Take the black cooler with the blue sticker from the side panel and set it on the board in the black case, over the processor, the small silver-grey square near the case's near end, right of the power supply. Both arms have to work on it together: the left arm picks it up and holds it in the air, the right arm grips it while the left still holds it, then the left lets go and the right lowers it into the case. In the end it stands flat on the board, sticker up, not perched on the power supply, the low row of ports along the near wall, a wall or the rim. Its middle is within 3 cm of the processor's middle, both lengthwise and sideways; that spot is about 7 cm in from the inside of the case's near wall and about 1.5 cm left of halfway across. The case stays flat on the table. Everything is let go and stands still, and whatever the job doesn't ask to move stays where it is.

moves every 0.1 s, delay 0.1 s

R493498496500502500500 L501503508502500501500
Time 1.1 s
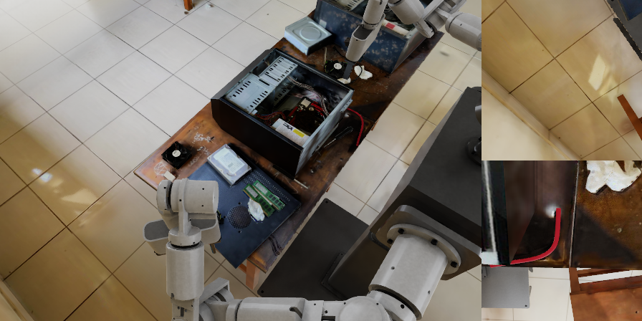C558 R599723486499600501560500580094e652682494 L469725319506600497598495521095e475688272

R488496493501505500500 L502505517504499501500
R478492487502510501500 L503508529507498502500e498497498
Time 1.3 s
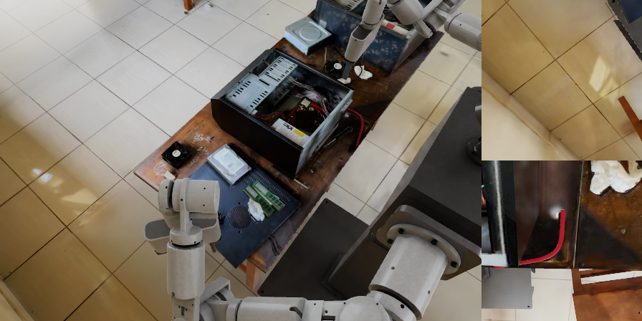C558 R596722484497600502562500578094e648682493 L469726321505600499598496522095e475688272

R471490483502513501500e475481494 L504511538510497504500e499499497
R462488478503517502500e468476490 L505514546513497505500
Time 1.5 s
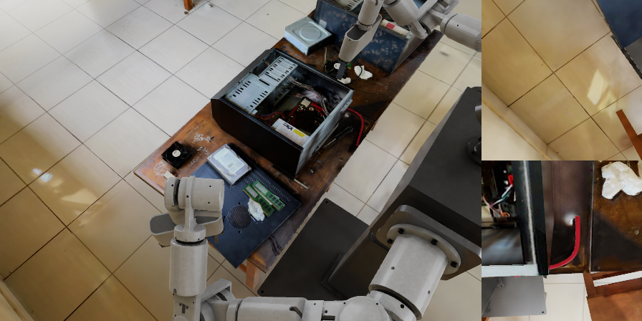C558 R590720480497600503570500571094e643679491 L470728330501600506597497524095e476690273

R456484475504521502500 L507517554515496505500
R454484473504522502500 L507515550514496505500
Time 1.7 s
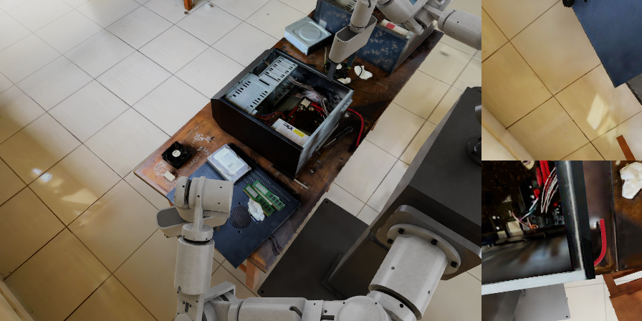C558 R580716475495600506581501558094e634675487 L472732341497598517596498526095e478693275

R454485474504522503500 L506513542511498504500
R460487477503518502500e467475477 L504510530507499503500
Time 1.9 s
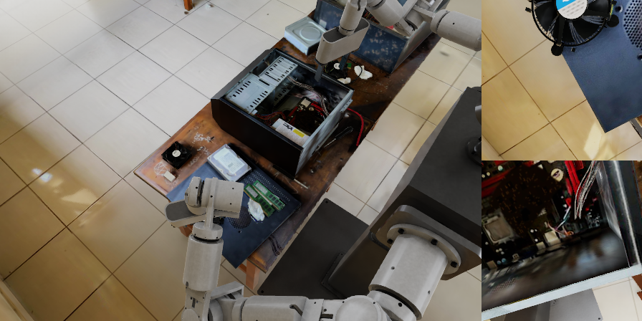C558 R570713469494599509590501543094e625672482 L473735351493597525596499528095e480697277

R467489480502514501500e475473481 L502507521505499502500
R477491487502510501500 L501503510
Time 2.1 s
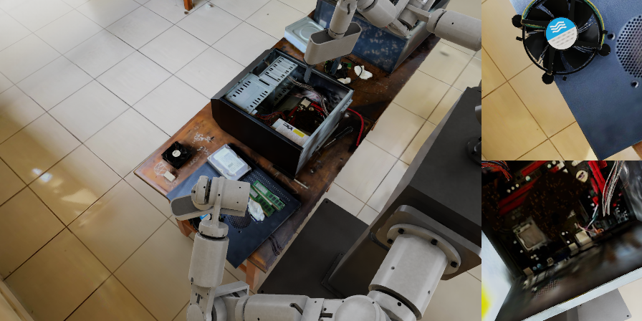C558 R562711465494599511594502533094e619667477 L473737355491595529596500528095e481700278

R485494491502506500500 L500500502
R494497496501503499500
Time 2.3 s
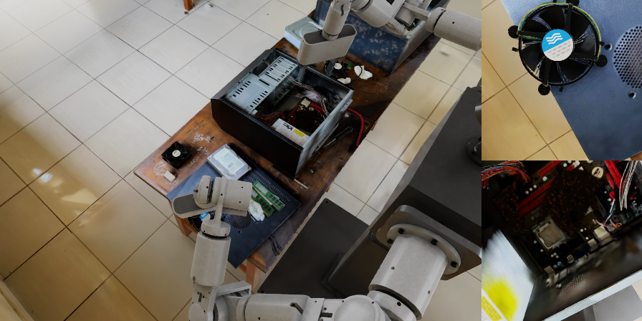C558 R559709463494599512596502529094e616665474 L474737356491595529596500528095e482700279

hold
R502501502
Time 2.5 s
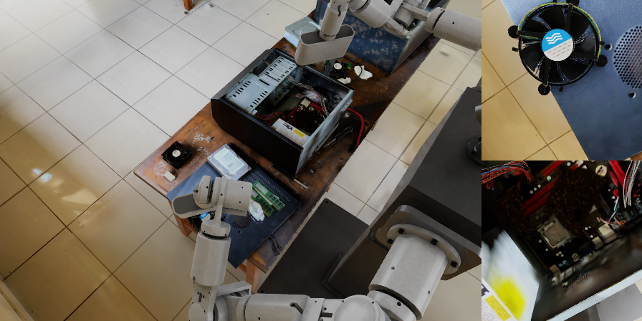C558 R558709462494599512596502529094e615664473 L474737356491595529596500528095e482700279

R502501502
R502501501
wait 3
L499505496500502500460
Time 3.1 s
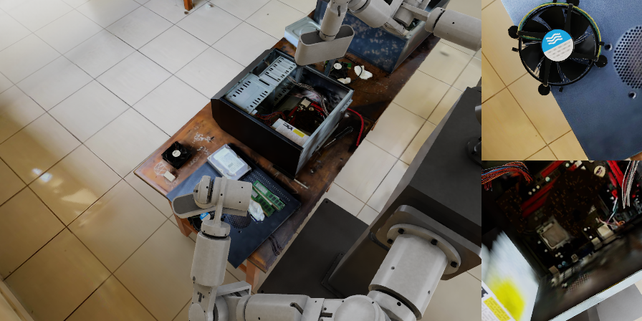C558 R558709462495599512596502529094e615664473 L474737356491595529596500528095e482700278

L497510491500505500460
L495519485500511499460
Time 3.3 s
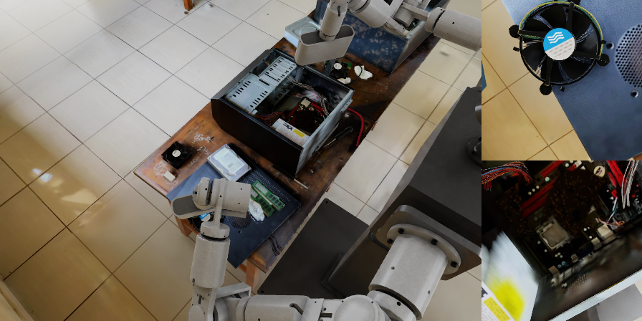C558 R558709462495599512596502528094e615664473 L473739354492595530597500525071e481701275

L493525481500516499464
L493529481499516500477
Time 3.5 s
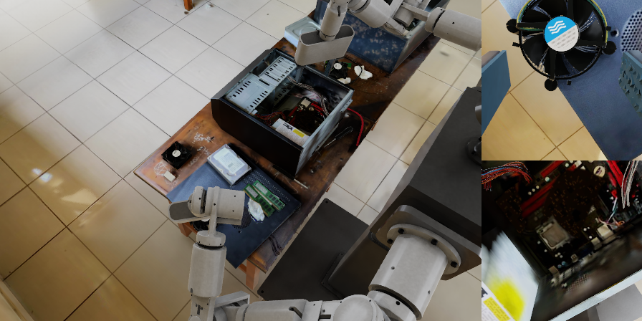C558 R558709462495599512596502528094e615664473 L472744351497595531599499512045e481702270

L494530483499516500490
L497524490500509500500
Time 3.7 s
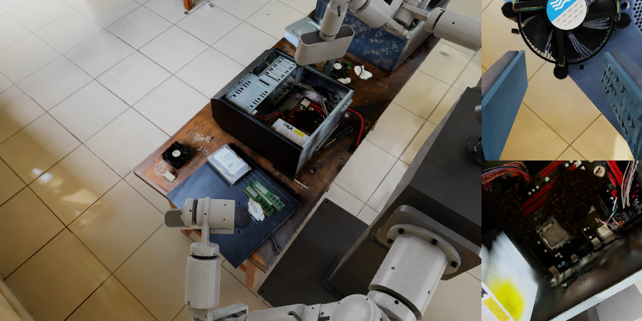C558 R558709462495599512596502528094e615664473 L471750348501595531600500499037e482704264

L499518496500502500500
L500509499
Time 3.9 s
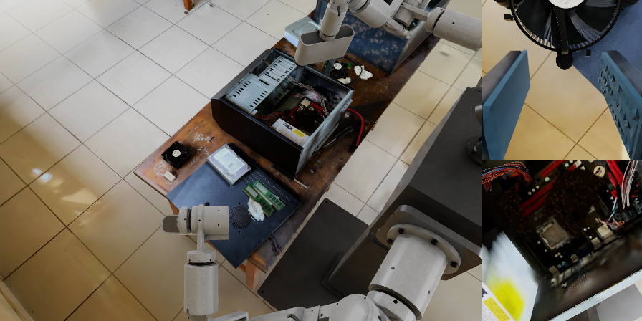C558 R558709462495599512596502528094e615664473 L470754346501595531600500497036e483705262

L500502500
hold
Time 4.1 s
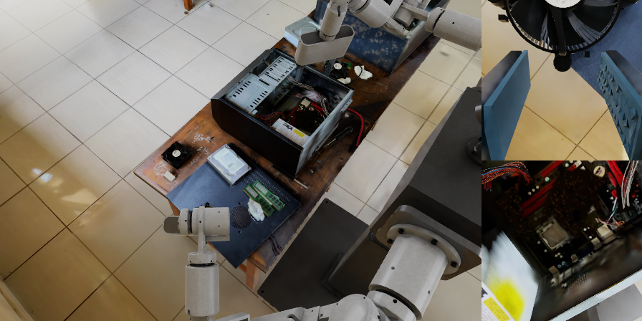C558 R558709462495599512596502528094e615664473 L470754346501595531600499497036e483705262

hold
L500509499
L499517499
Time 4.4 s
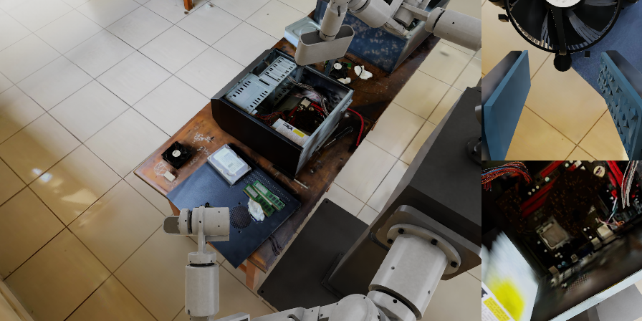C558 R558709462495599512596502528094e615664473 L470756347501595531600500497036e483706261

L500523499
L500526499
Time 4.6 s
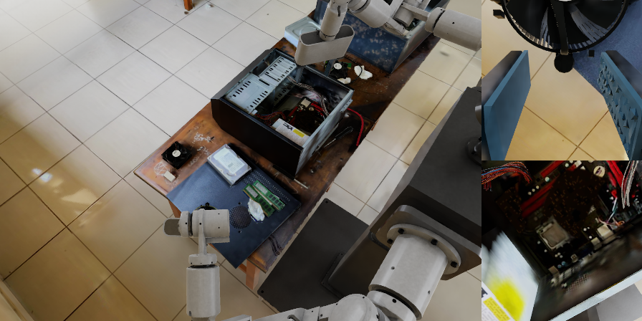C558 R558709462495599512596502528094e615664473 L470760346501595531600500497036e485708261

L500523499
L500519500
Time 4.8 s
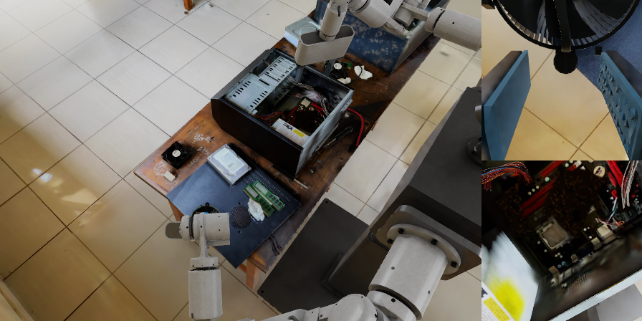C558 R558709462495599512596502528094e615664473 L470765346501595531600500497036e486710260

L500514501
L500511501
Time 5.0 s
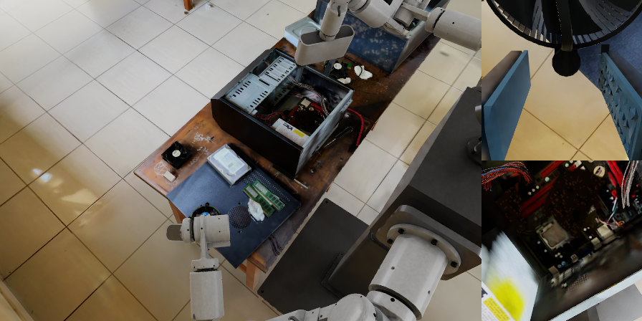C558 R558709462495599512596502528094e615664473 L470769346501595531600500497036e487711259

L500508501
L501507500
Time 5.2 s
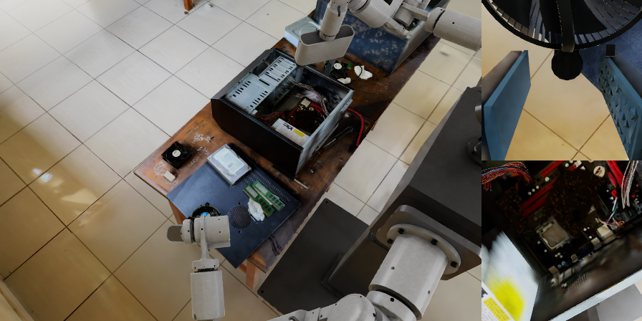C558 R558709462495599512596502528094e615664473 L470770346501595531600500497036e488712259

L501504500500500500465
L500501500500501500465
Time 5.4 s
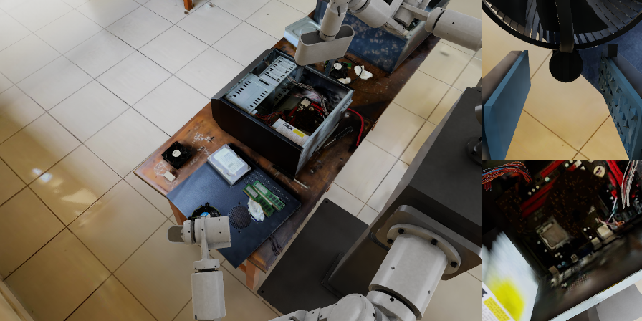C558 R558709462495599512596502528094e615664473 L470771346501595531600499497025e488712259

L500500500500501500476
L500500500500500500488
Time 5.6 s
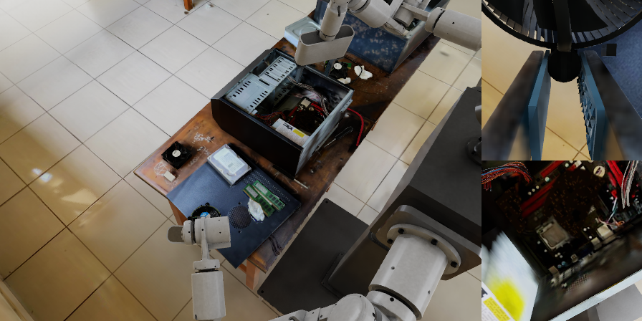C558 R558709462495599512596502528094e615664473 L470772346501595531600500496014e488713259

L500500500500500500488
L500500500500500500488
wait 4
L500491501
L500483501
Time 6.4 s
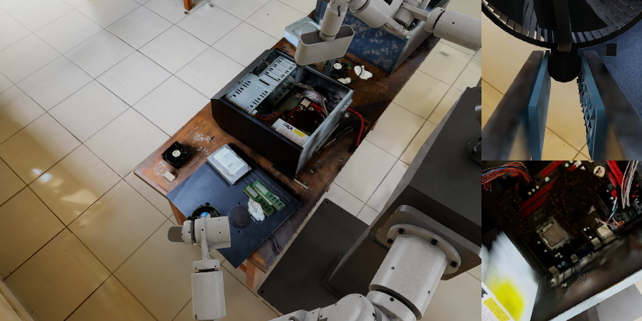C558 R558709462495599512596502528094e615664473 L470771346502595530600499496014e487712260

L505472505
L509462509
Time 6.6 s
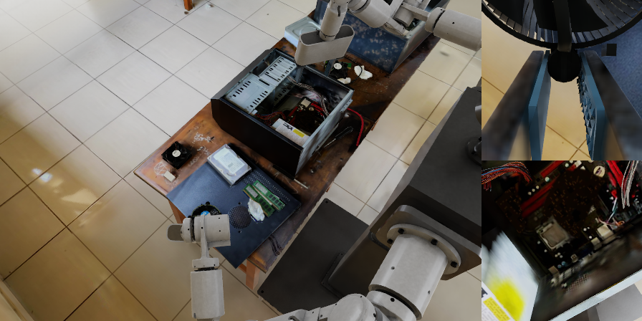C558 R558709462495599512596502528094e615664473 L471767346502595530600499497014e487711261

Re504492505 L519458519
Re505490505 L527458526500502500490
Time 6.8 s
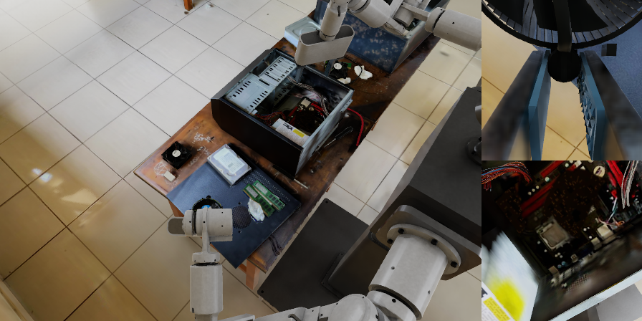C558 R559710462495599513596501528094e616663474 L474757350501596530600499497014e484707266

L532459533501504500490
L534463535501503500490
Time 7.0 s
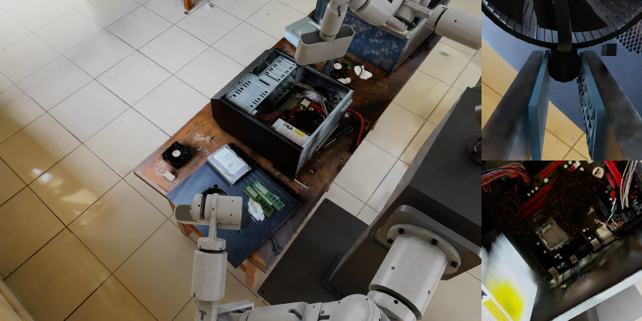C558 R559709463495599513596501528094e616662474 L481748357502595530600499495014e483705275

L536466535500503500490
L537464536500504500490
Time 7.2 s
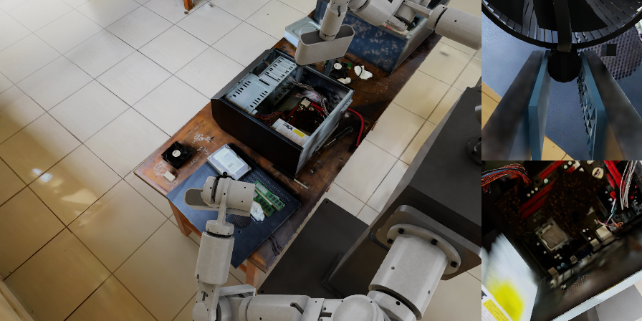C558 R559709463495599513596501528094e616662474 L489741364503595530600499493014e484701284

R496499494499503500460 L536464536501504500490
R492498489499505500460e495489495 L536464536501503501490
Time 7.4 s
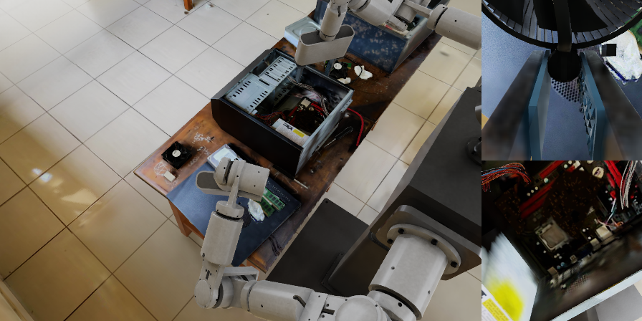C558 R558709462495599512597501526084e616661474 L497733372504595531599499490014e485697295

R487496481497510500460e490487488 L538469537500503501490
R484495475496515500464 L540472539500504500490
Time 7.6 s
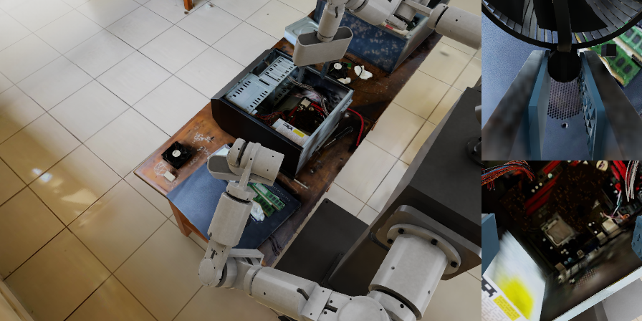C558 R556709458497599511598501518057e613659471 L505726380504595530599500488014e488692305

R482495471495517500477 L542479540500504500490
R481494471494518500491 L543485541501503500490
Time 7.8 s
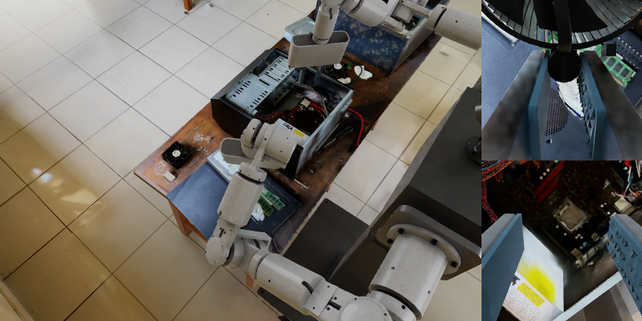C558 R552708452498600507600502505038e609658467 L514722388505595529599499485014e493687314

R481494472495517500500 L544491541501503500490
R482495473496516500500 L544496541500503500490
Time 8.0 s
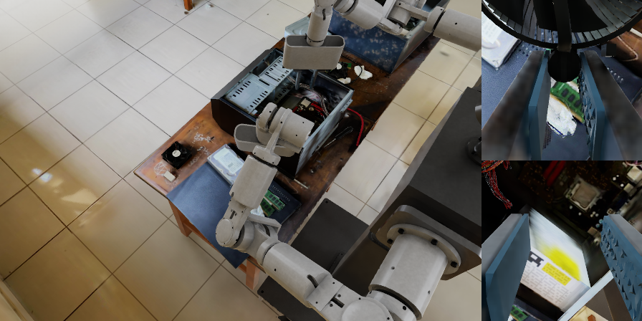C558 R548707446499600503600501492036e606656461 L523720397506595530599499483014e499684322

R487496479497511500500 L537498535
R491497485498506500500 L532498530501502500490
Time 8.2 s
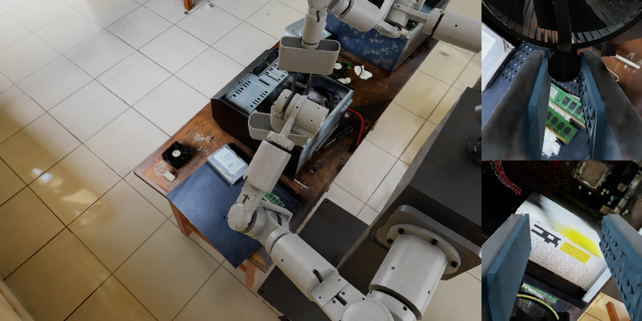C558 R545706441499600501598501483036e603655457 L531720405506595530598499482014e505681329

R495498493499503500500 L523499522
R498499498 L516499515
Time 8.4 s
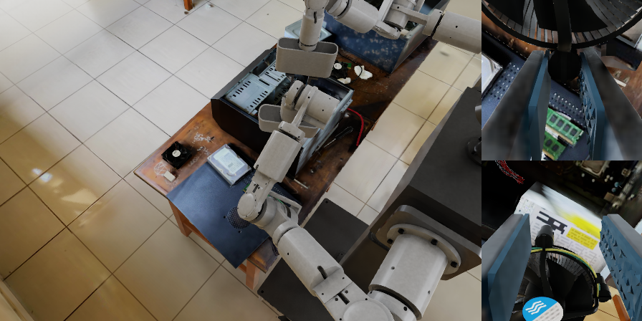C558 R544706439499600500598501480036e602654455 L537720410507595530598499481014e509679332

L508500507
L503499502
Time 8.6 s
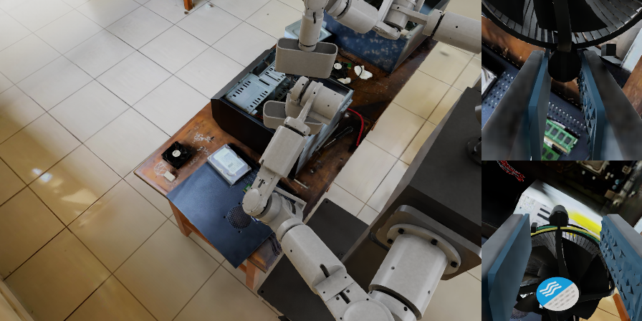C558 R544706439499600500598501480036e602654455 L538720411507595530598499481014e511678334

hold
hold
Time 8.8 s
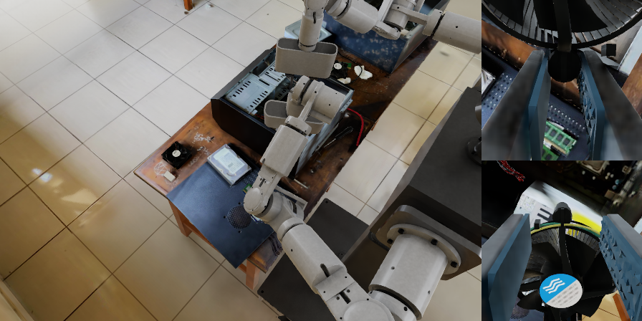C558 R544705439499600500598501480036e602654455 L538720411507595530598499481014e511678334

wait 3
R500508501
R500515500500501500500
R500521500
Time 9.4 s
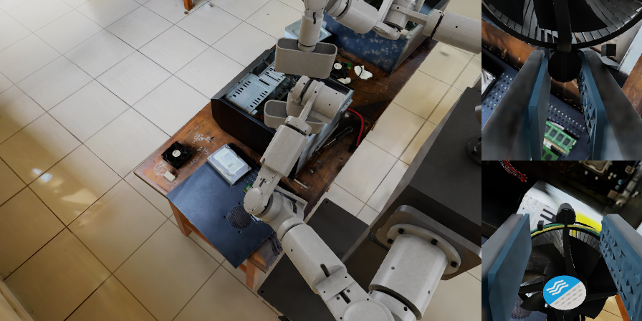C558 R543708439499600500598501479036e603656456 L538720411507595530598499481014e511678334

R499524500500502500500
R500521500
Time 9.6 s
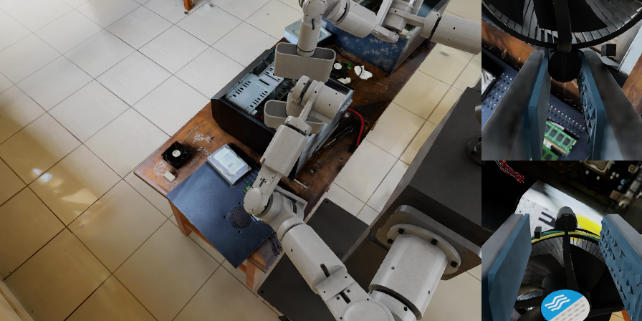C558 R543713439499600499597501478036e603659456 L538720411507595530598499481014e511678334

R500517500
R500513499
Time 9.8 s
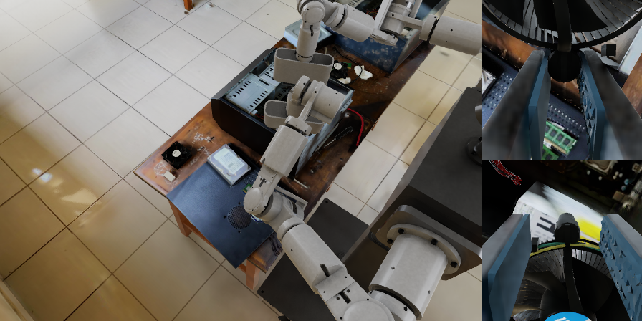C558 R543716439499600499597501477036e603661457 L538720411507595530598499481014e511678334

R500511499
R500508500
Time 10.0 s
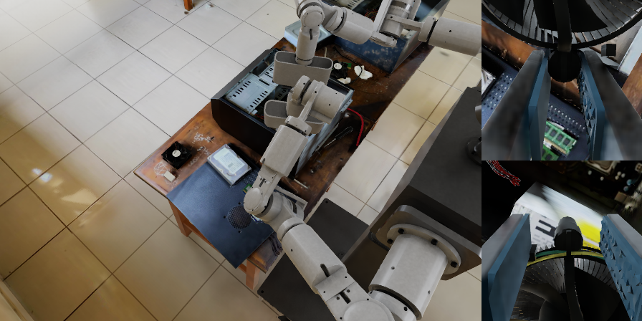C558 R543719439499600499597501477036e603663457 L538720411507595530598499481014e511678334

R500506500
R500503500500500500465
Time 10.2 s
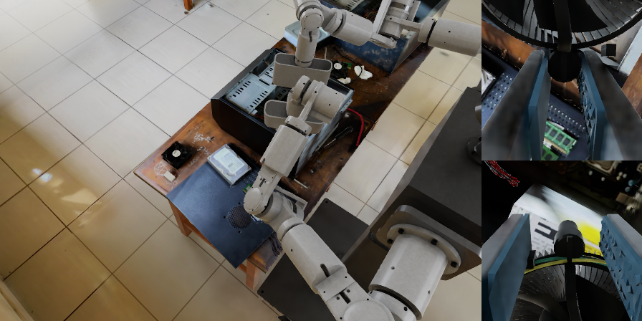C558 R543720439499600499597501477036e603664457 L538720411507595530598499481014e511678334

R500501500500500500465
R500500500500500500476
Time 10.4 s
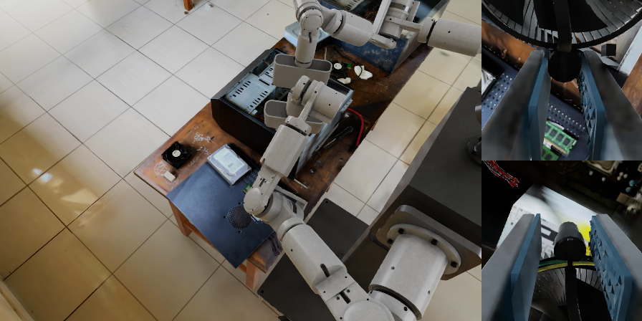C558 R543720439499600499597501477014e603664457 L538720411506595530598499482014e511678334

R500500500500500500487
R500500500500500500487
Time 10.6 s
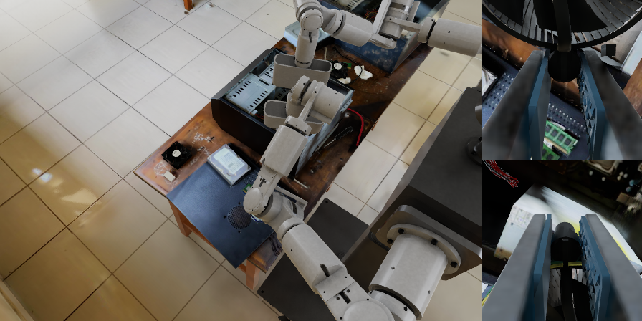C558 R543720439499600499597501477014e603664457 L538720411506595530598499482014e511678334

R500500500500500500487
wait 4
L500501500499501500522
L500500500500501500522
L500500501500500500515
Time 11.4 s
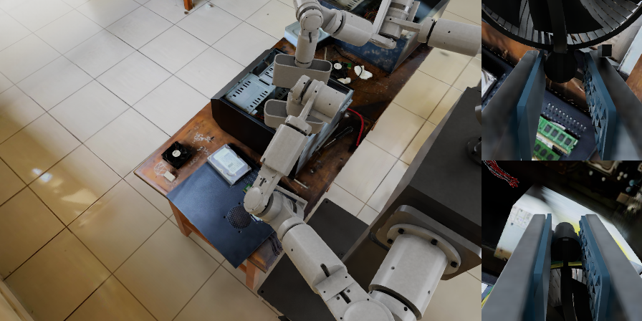C558 R543720439499600499597501477014e603664457 L538720411507595530598499480033e512678334

hold
hold
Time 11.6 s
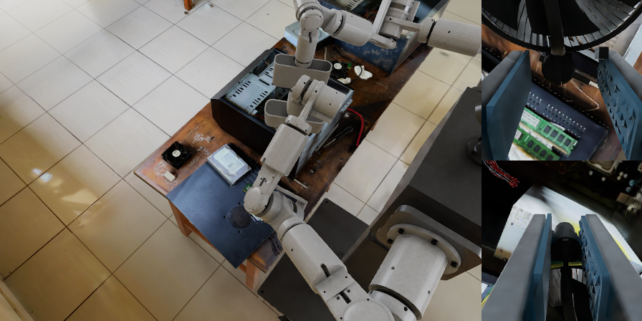C558 R543720439499600499597501477014e603664457 L538720412507595530598499481035e512678334

hold
hold
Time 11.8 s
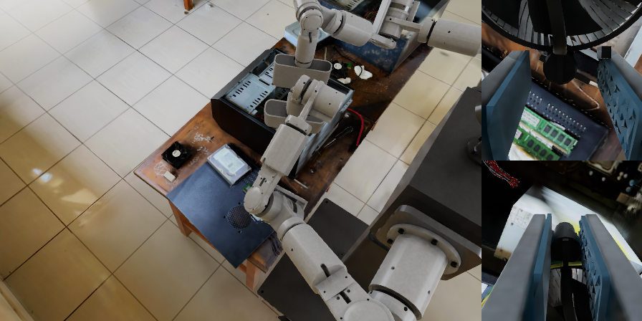C558 R543720439499600499597501477014e604664458 L538720412507595530598499481035e511678334

R505501506500498500490 L499498494
R509501513500496500490 L498496487
R515503523500493500490 L495493479
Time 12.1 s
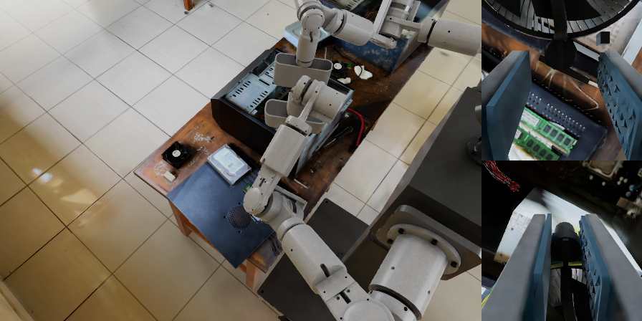C558 R545720442498600500598502480014e605665460 L538718410506595530598500480035e510678333

R519505530500490500490 L493492473
R521512533500489500490 L492490466
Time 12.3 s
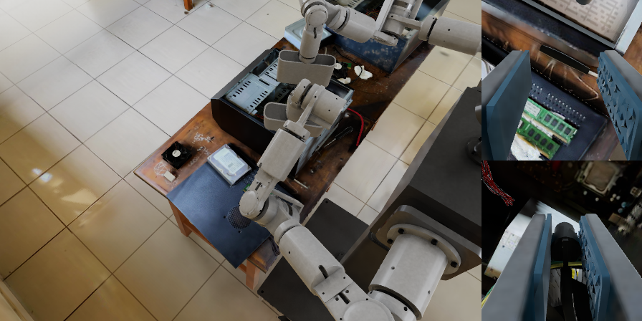C558 R548721448498600500599502488014e609667465 L537716404507595530598500480035e507679331

R521518533500487500490 L492488462
R518529527500488500490 L492489465
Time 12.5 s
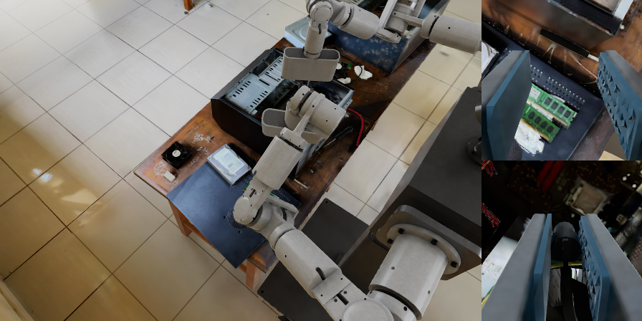C558 R553725455498600500600502498014e614670471 L535714396507595530598499480035e504681328

R514537521500490500490 L493491470
R508542511500495500490 L495494478
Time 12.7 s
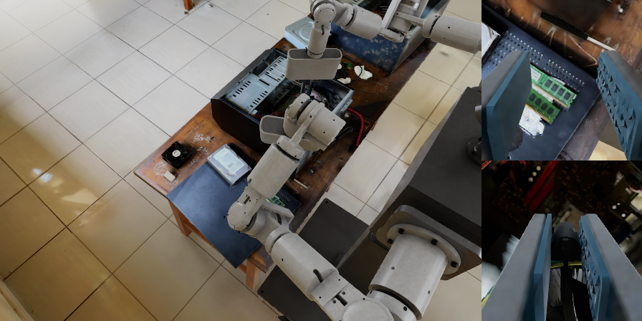C558 R556733460498600500600502506014e618674475 L534712389507595530598499480035e501681326

R504545505 L496496484
R502543501 L498498492
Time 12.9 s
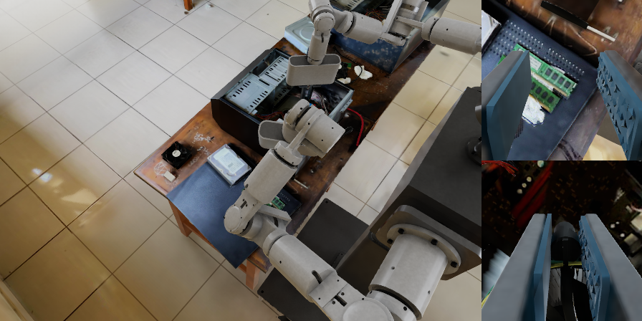C558 R556742461498600500600502507014e621680476 L533711386507595530598499480035e500682324

R501541501 L499500498
R501534500
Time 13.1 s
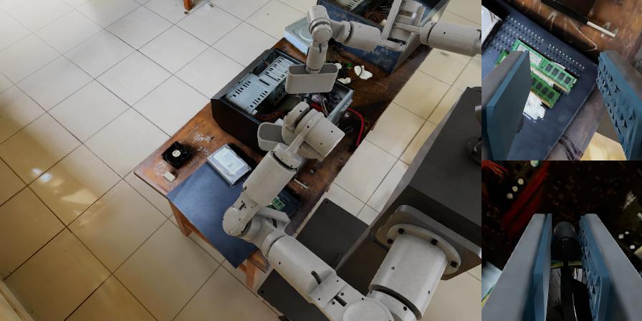C558 R557751461498600500600502507014e622684475 L533711385507595530598500480035e500682324

R501527500
R500520500
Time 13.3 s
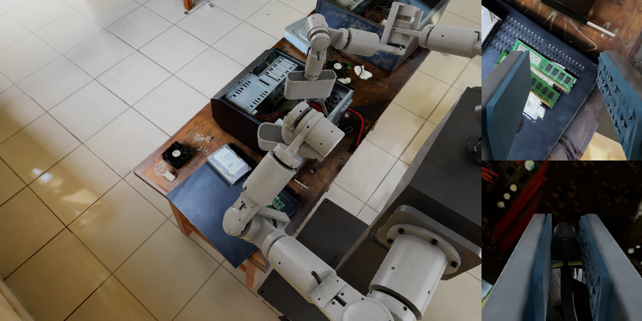C558 R557757461498600500600502507014e623687475 L533711385507595530598499480035e500682324

R500517500
R500513500
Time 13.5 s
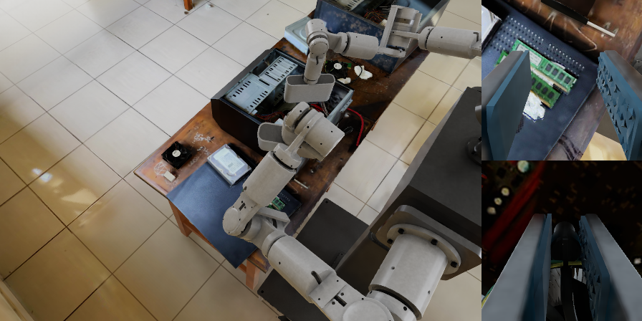C558 R557760461498600500600502506014e624689474 L533711385507595530598499480035e500682324

R500510499
R500507499
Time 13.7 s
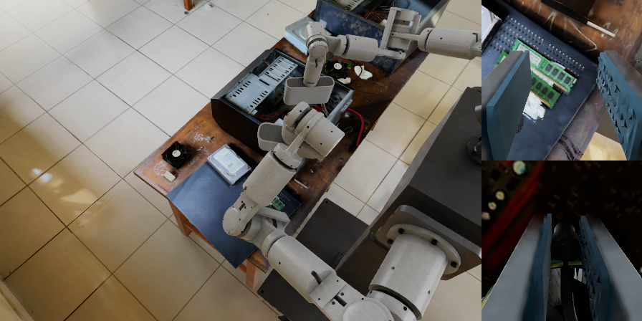C558 R557762461498600500600502506014e624690474 L533711385507595530598499480035e500682324

R500506500
R501503500
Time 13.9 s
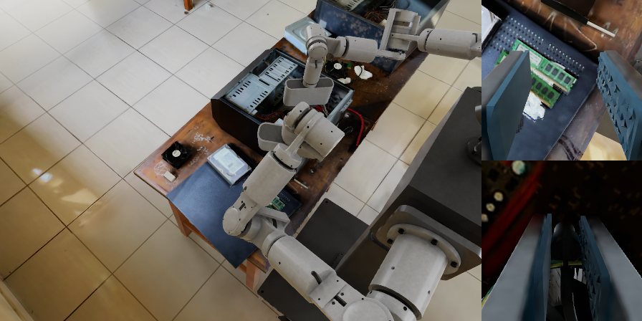C558 R557763461498600500600502506014e624690474 L533711385507595530598499480035e500682324

hold
hold
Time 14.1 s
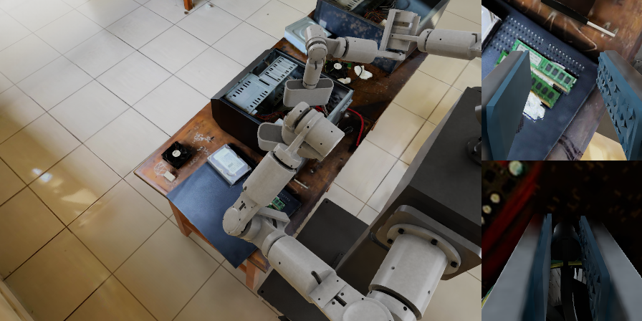C558 R557764461498600500600502506014e624691474 L533711385507595530598499480035e500682324

hold
R500500500500500499521
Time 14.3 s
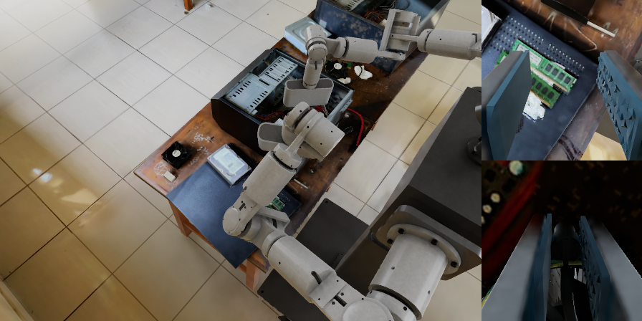C558 R557764461498600500600502506014e624691473 L533711385507595530598499480035e500682324

R500500500500500499521
R500500500500500500515
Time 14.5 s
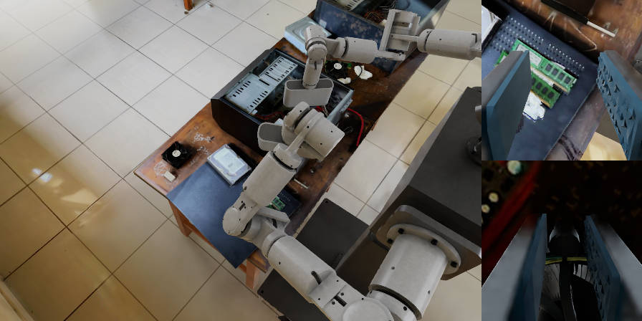C558 R557764461498600500600502506032e624691473 L533711385507595530598499480035e500682324

hold
hold
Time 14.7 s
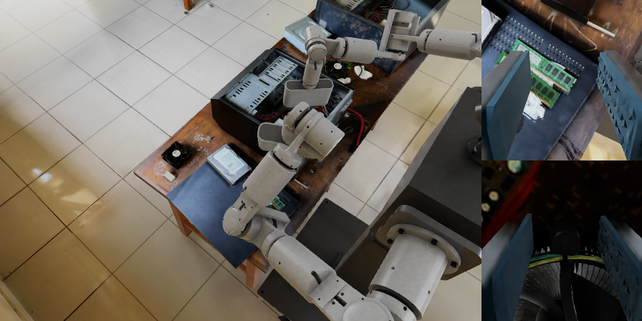C558 R557764461498600500600502507034e624691473 L533711385507595530598499480035e500682324

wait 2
R499494500
R500488501
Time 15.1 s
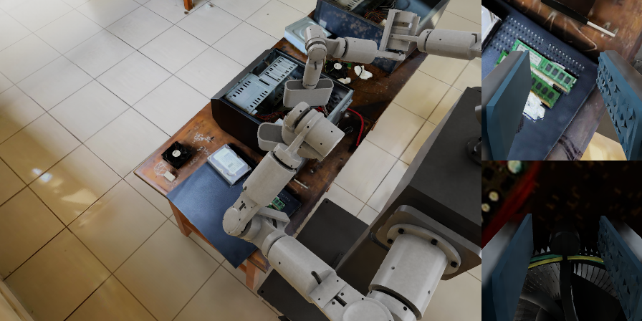C558 R557763461499600500600501507034e623690473 L533711385507595530598499480035e500682324

R500478502
R499470502
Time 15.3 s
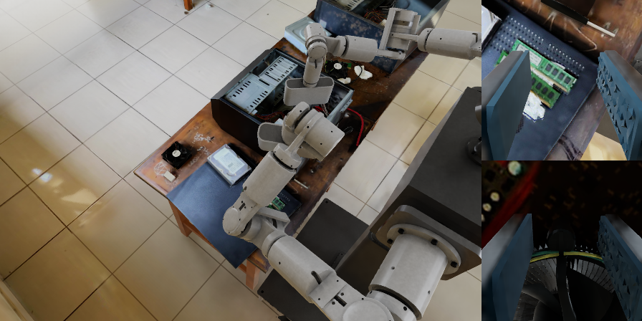C558 R557760461499600500600501507034e623688474 L533711385507595530598499480035e500682324

R499459503
R499452503
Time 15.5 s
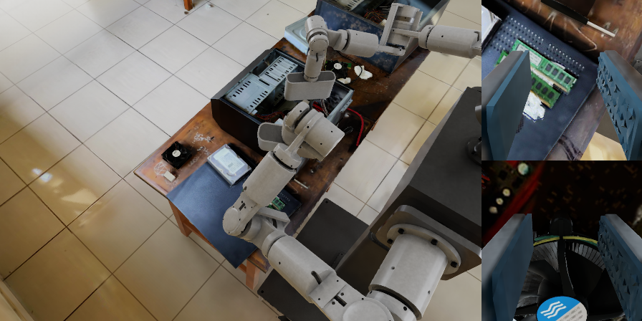C558 R557751462499600500600501507034e622684475 L533711385507595530598499480035e500682324

R499450504
R499450504
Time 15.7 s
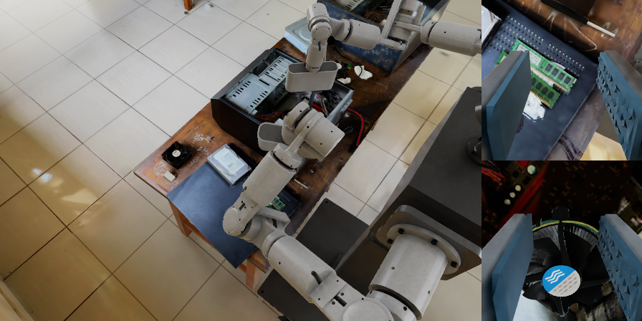C558 R557741463499600500600501507034e621678476 L533711385507595530598499480035e500682324

R499457503
R499464503
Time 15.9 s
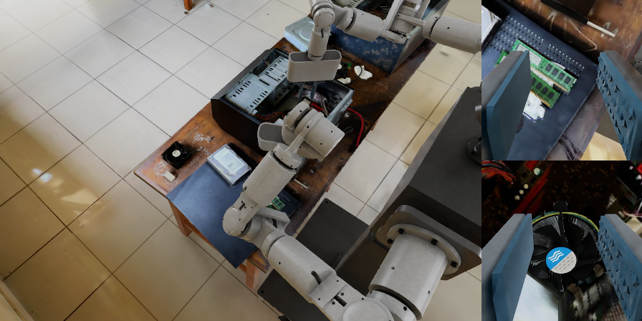C558 R557731464499600500600501507034e619673476 L533711385507595530598499480035e500682324

R500474502
R499481501
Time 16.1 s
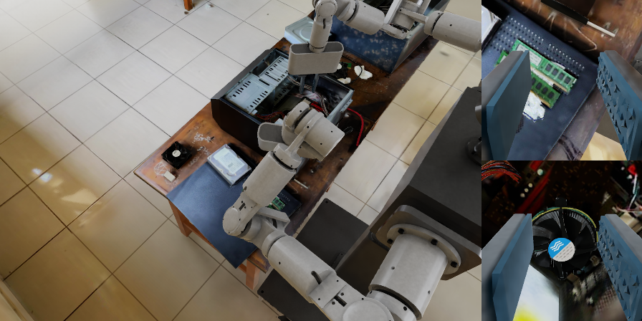C558 R557725464498600501600501507034e619669476 L533711385507595530598499480035e500682324

R499491501
hold
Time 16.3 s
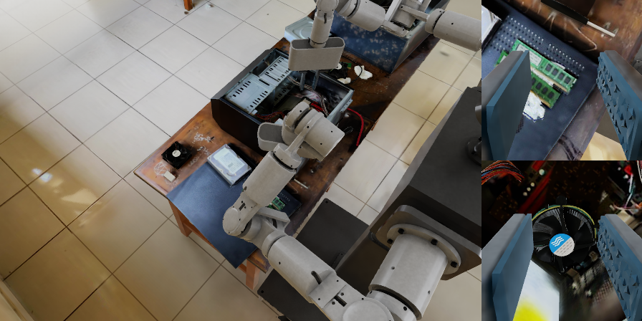C558 R557723464499600501600501507034e618668476 L533711385507595530598499480035e500682324

hold
hold
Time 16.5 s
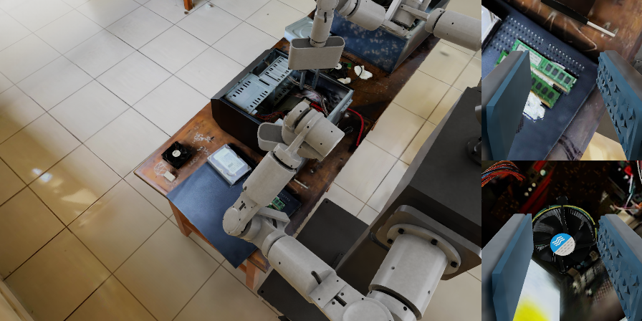C558 R557723464499600501600501507034e618667476 L533711385507595530598499480035e500682324

hold
hold
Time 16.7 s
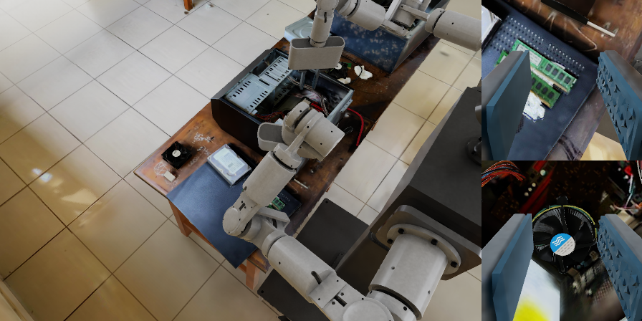C558 R557723464499600501600501507034e618667476 L533711385507595530598499480035e500682324

hold
hold
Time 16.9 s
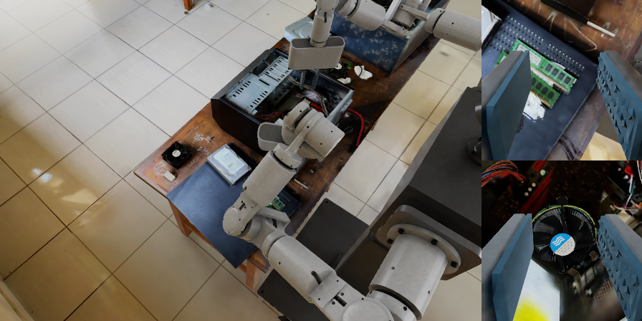C558 R557723464499600501600501507034e618667476 L533711385507595530598499480035e500682324

hold
hold
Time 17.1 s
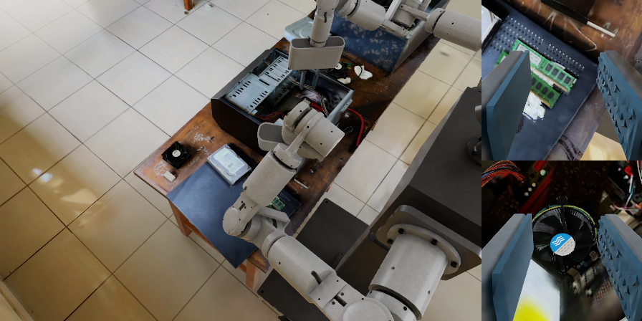C558 R557723464499600501600501507034e618667476 L533711385507595530598499480035e500682324

hold
hold
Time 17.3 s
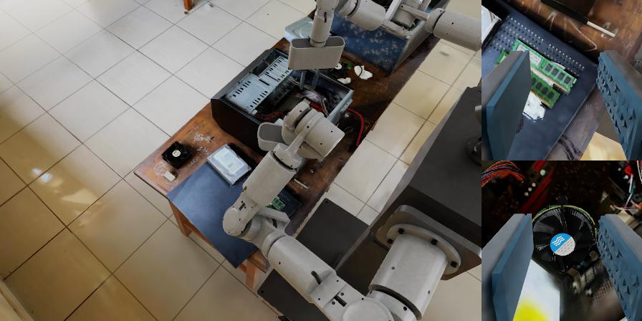C558 R557723464499600501600501507034e618667476 L533711385507595530598499480035e500682324

hold
hold
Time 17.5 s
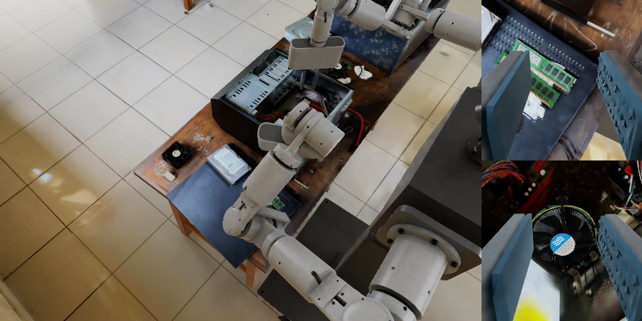C558 R557723464499600501600501507034e618667476 L533711385507595530598499480035e500682324

done
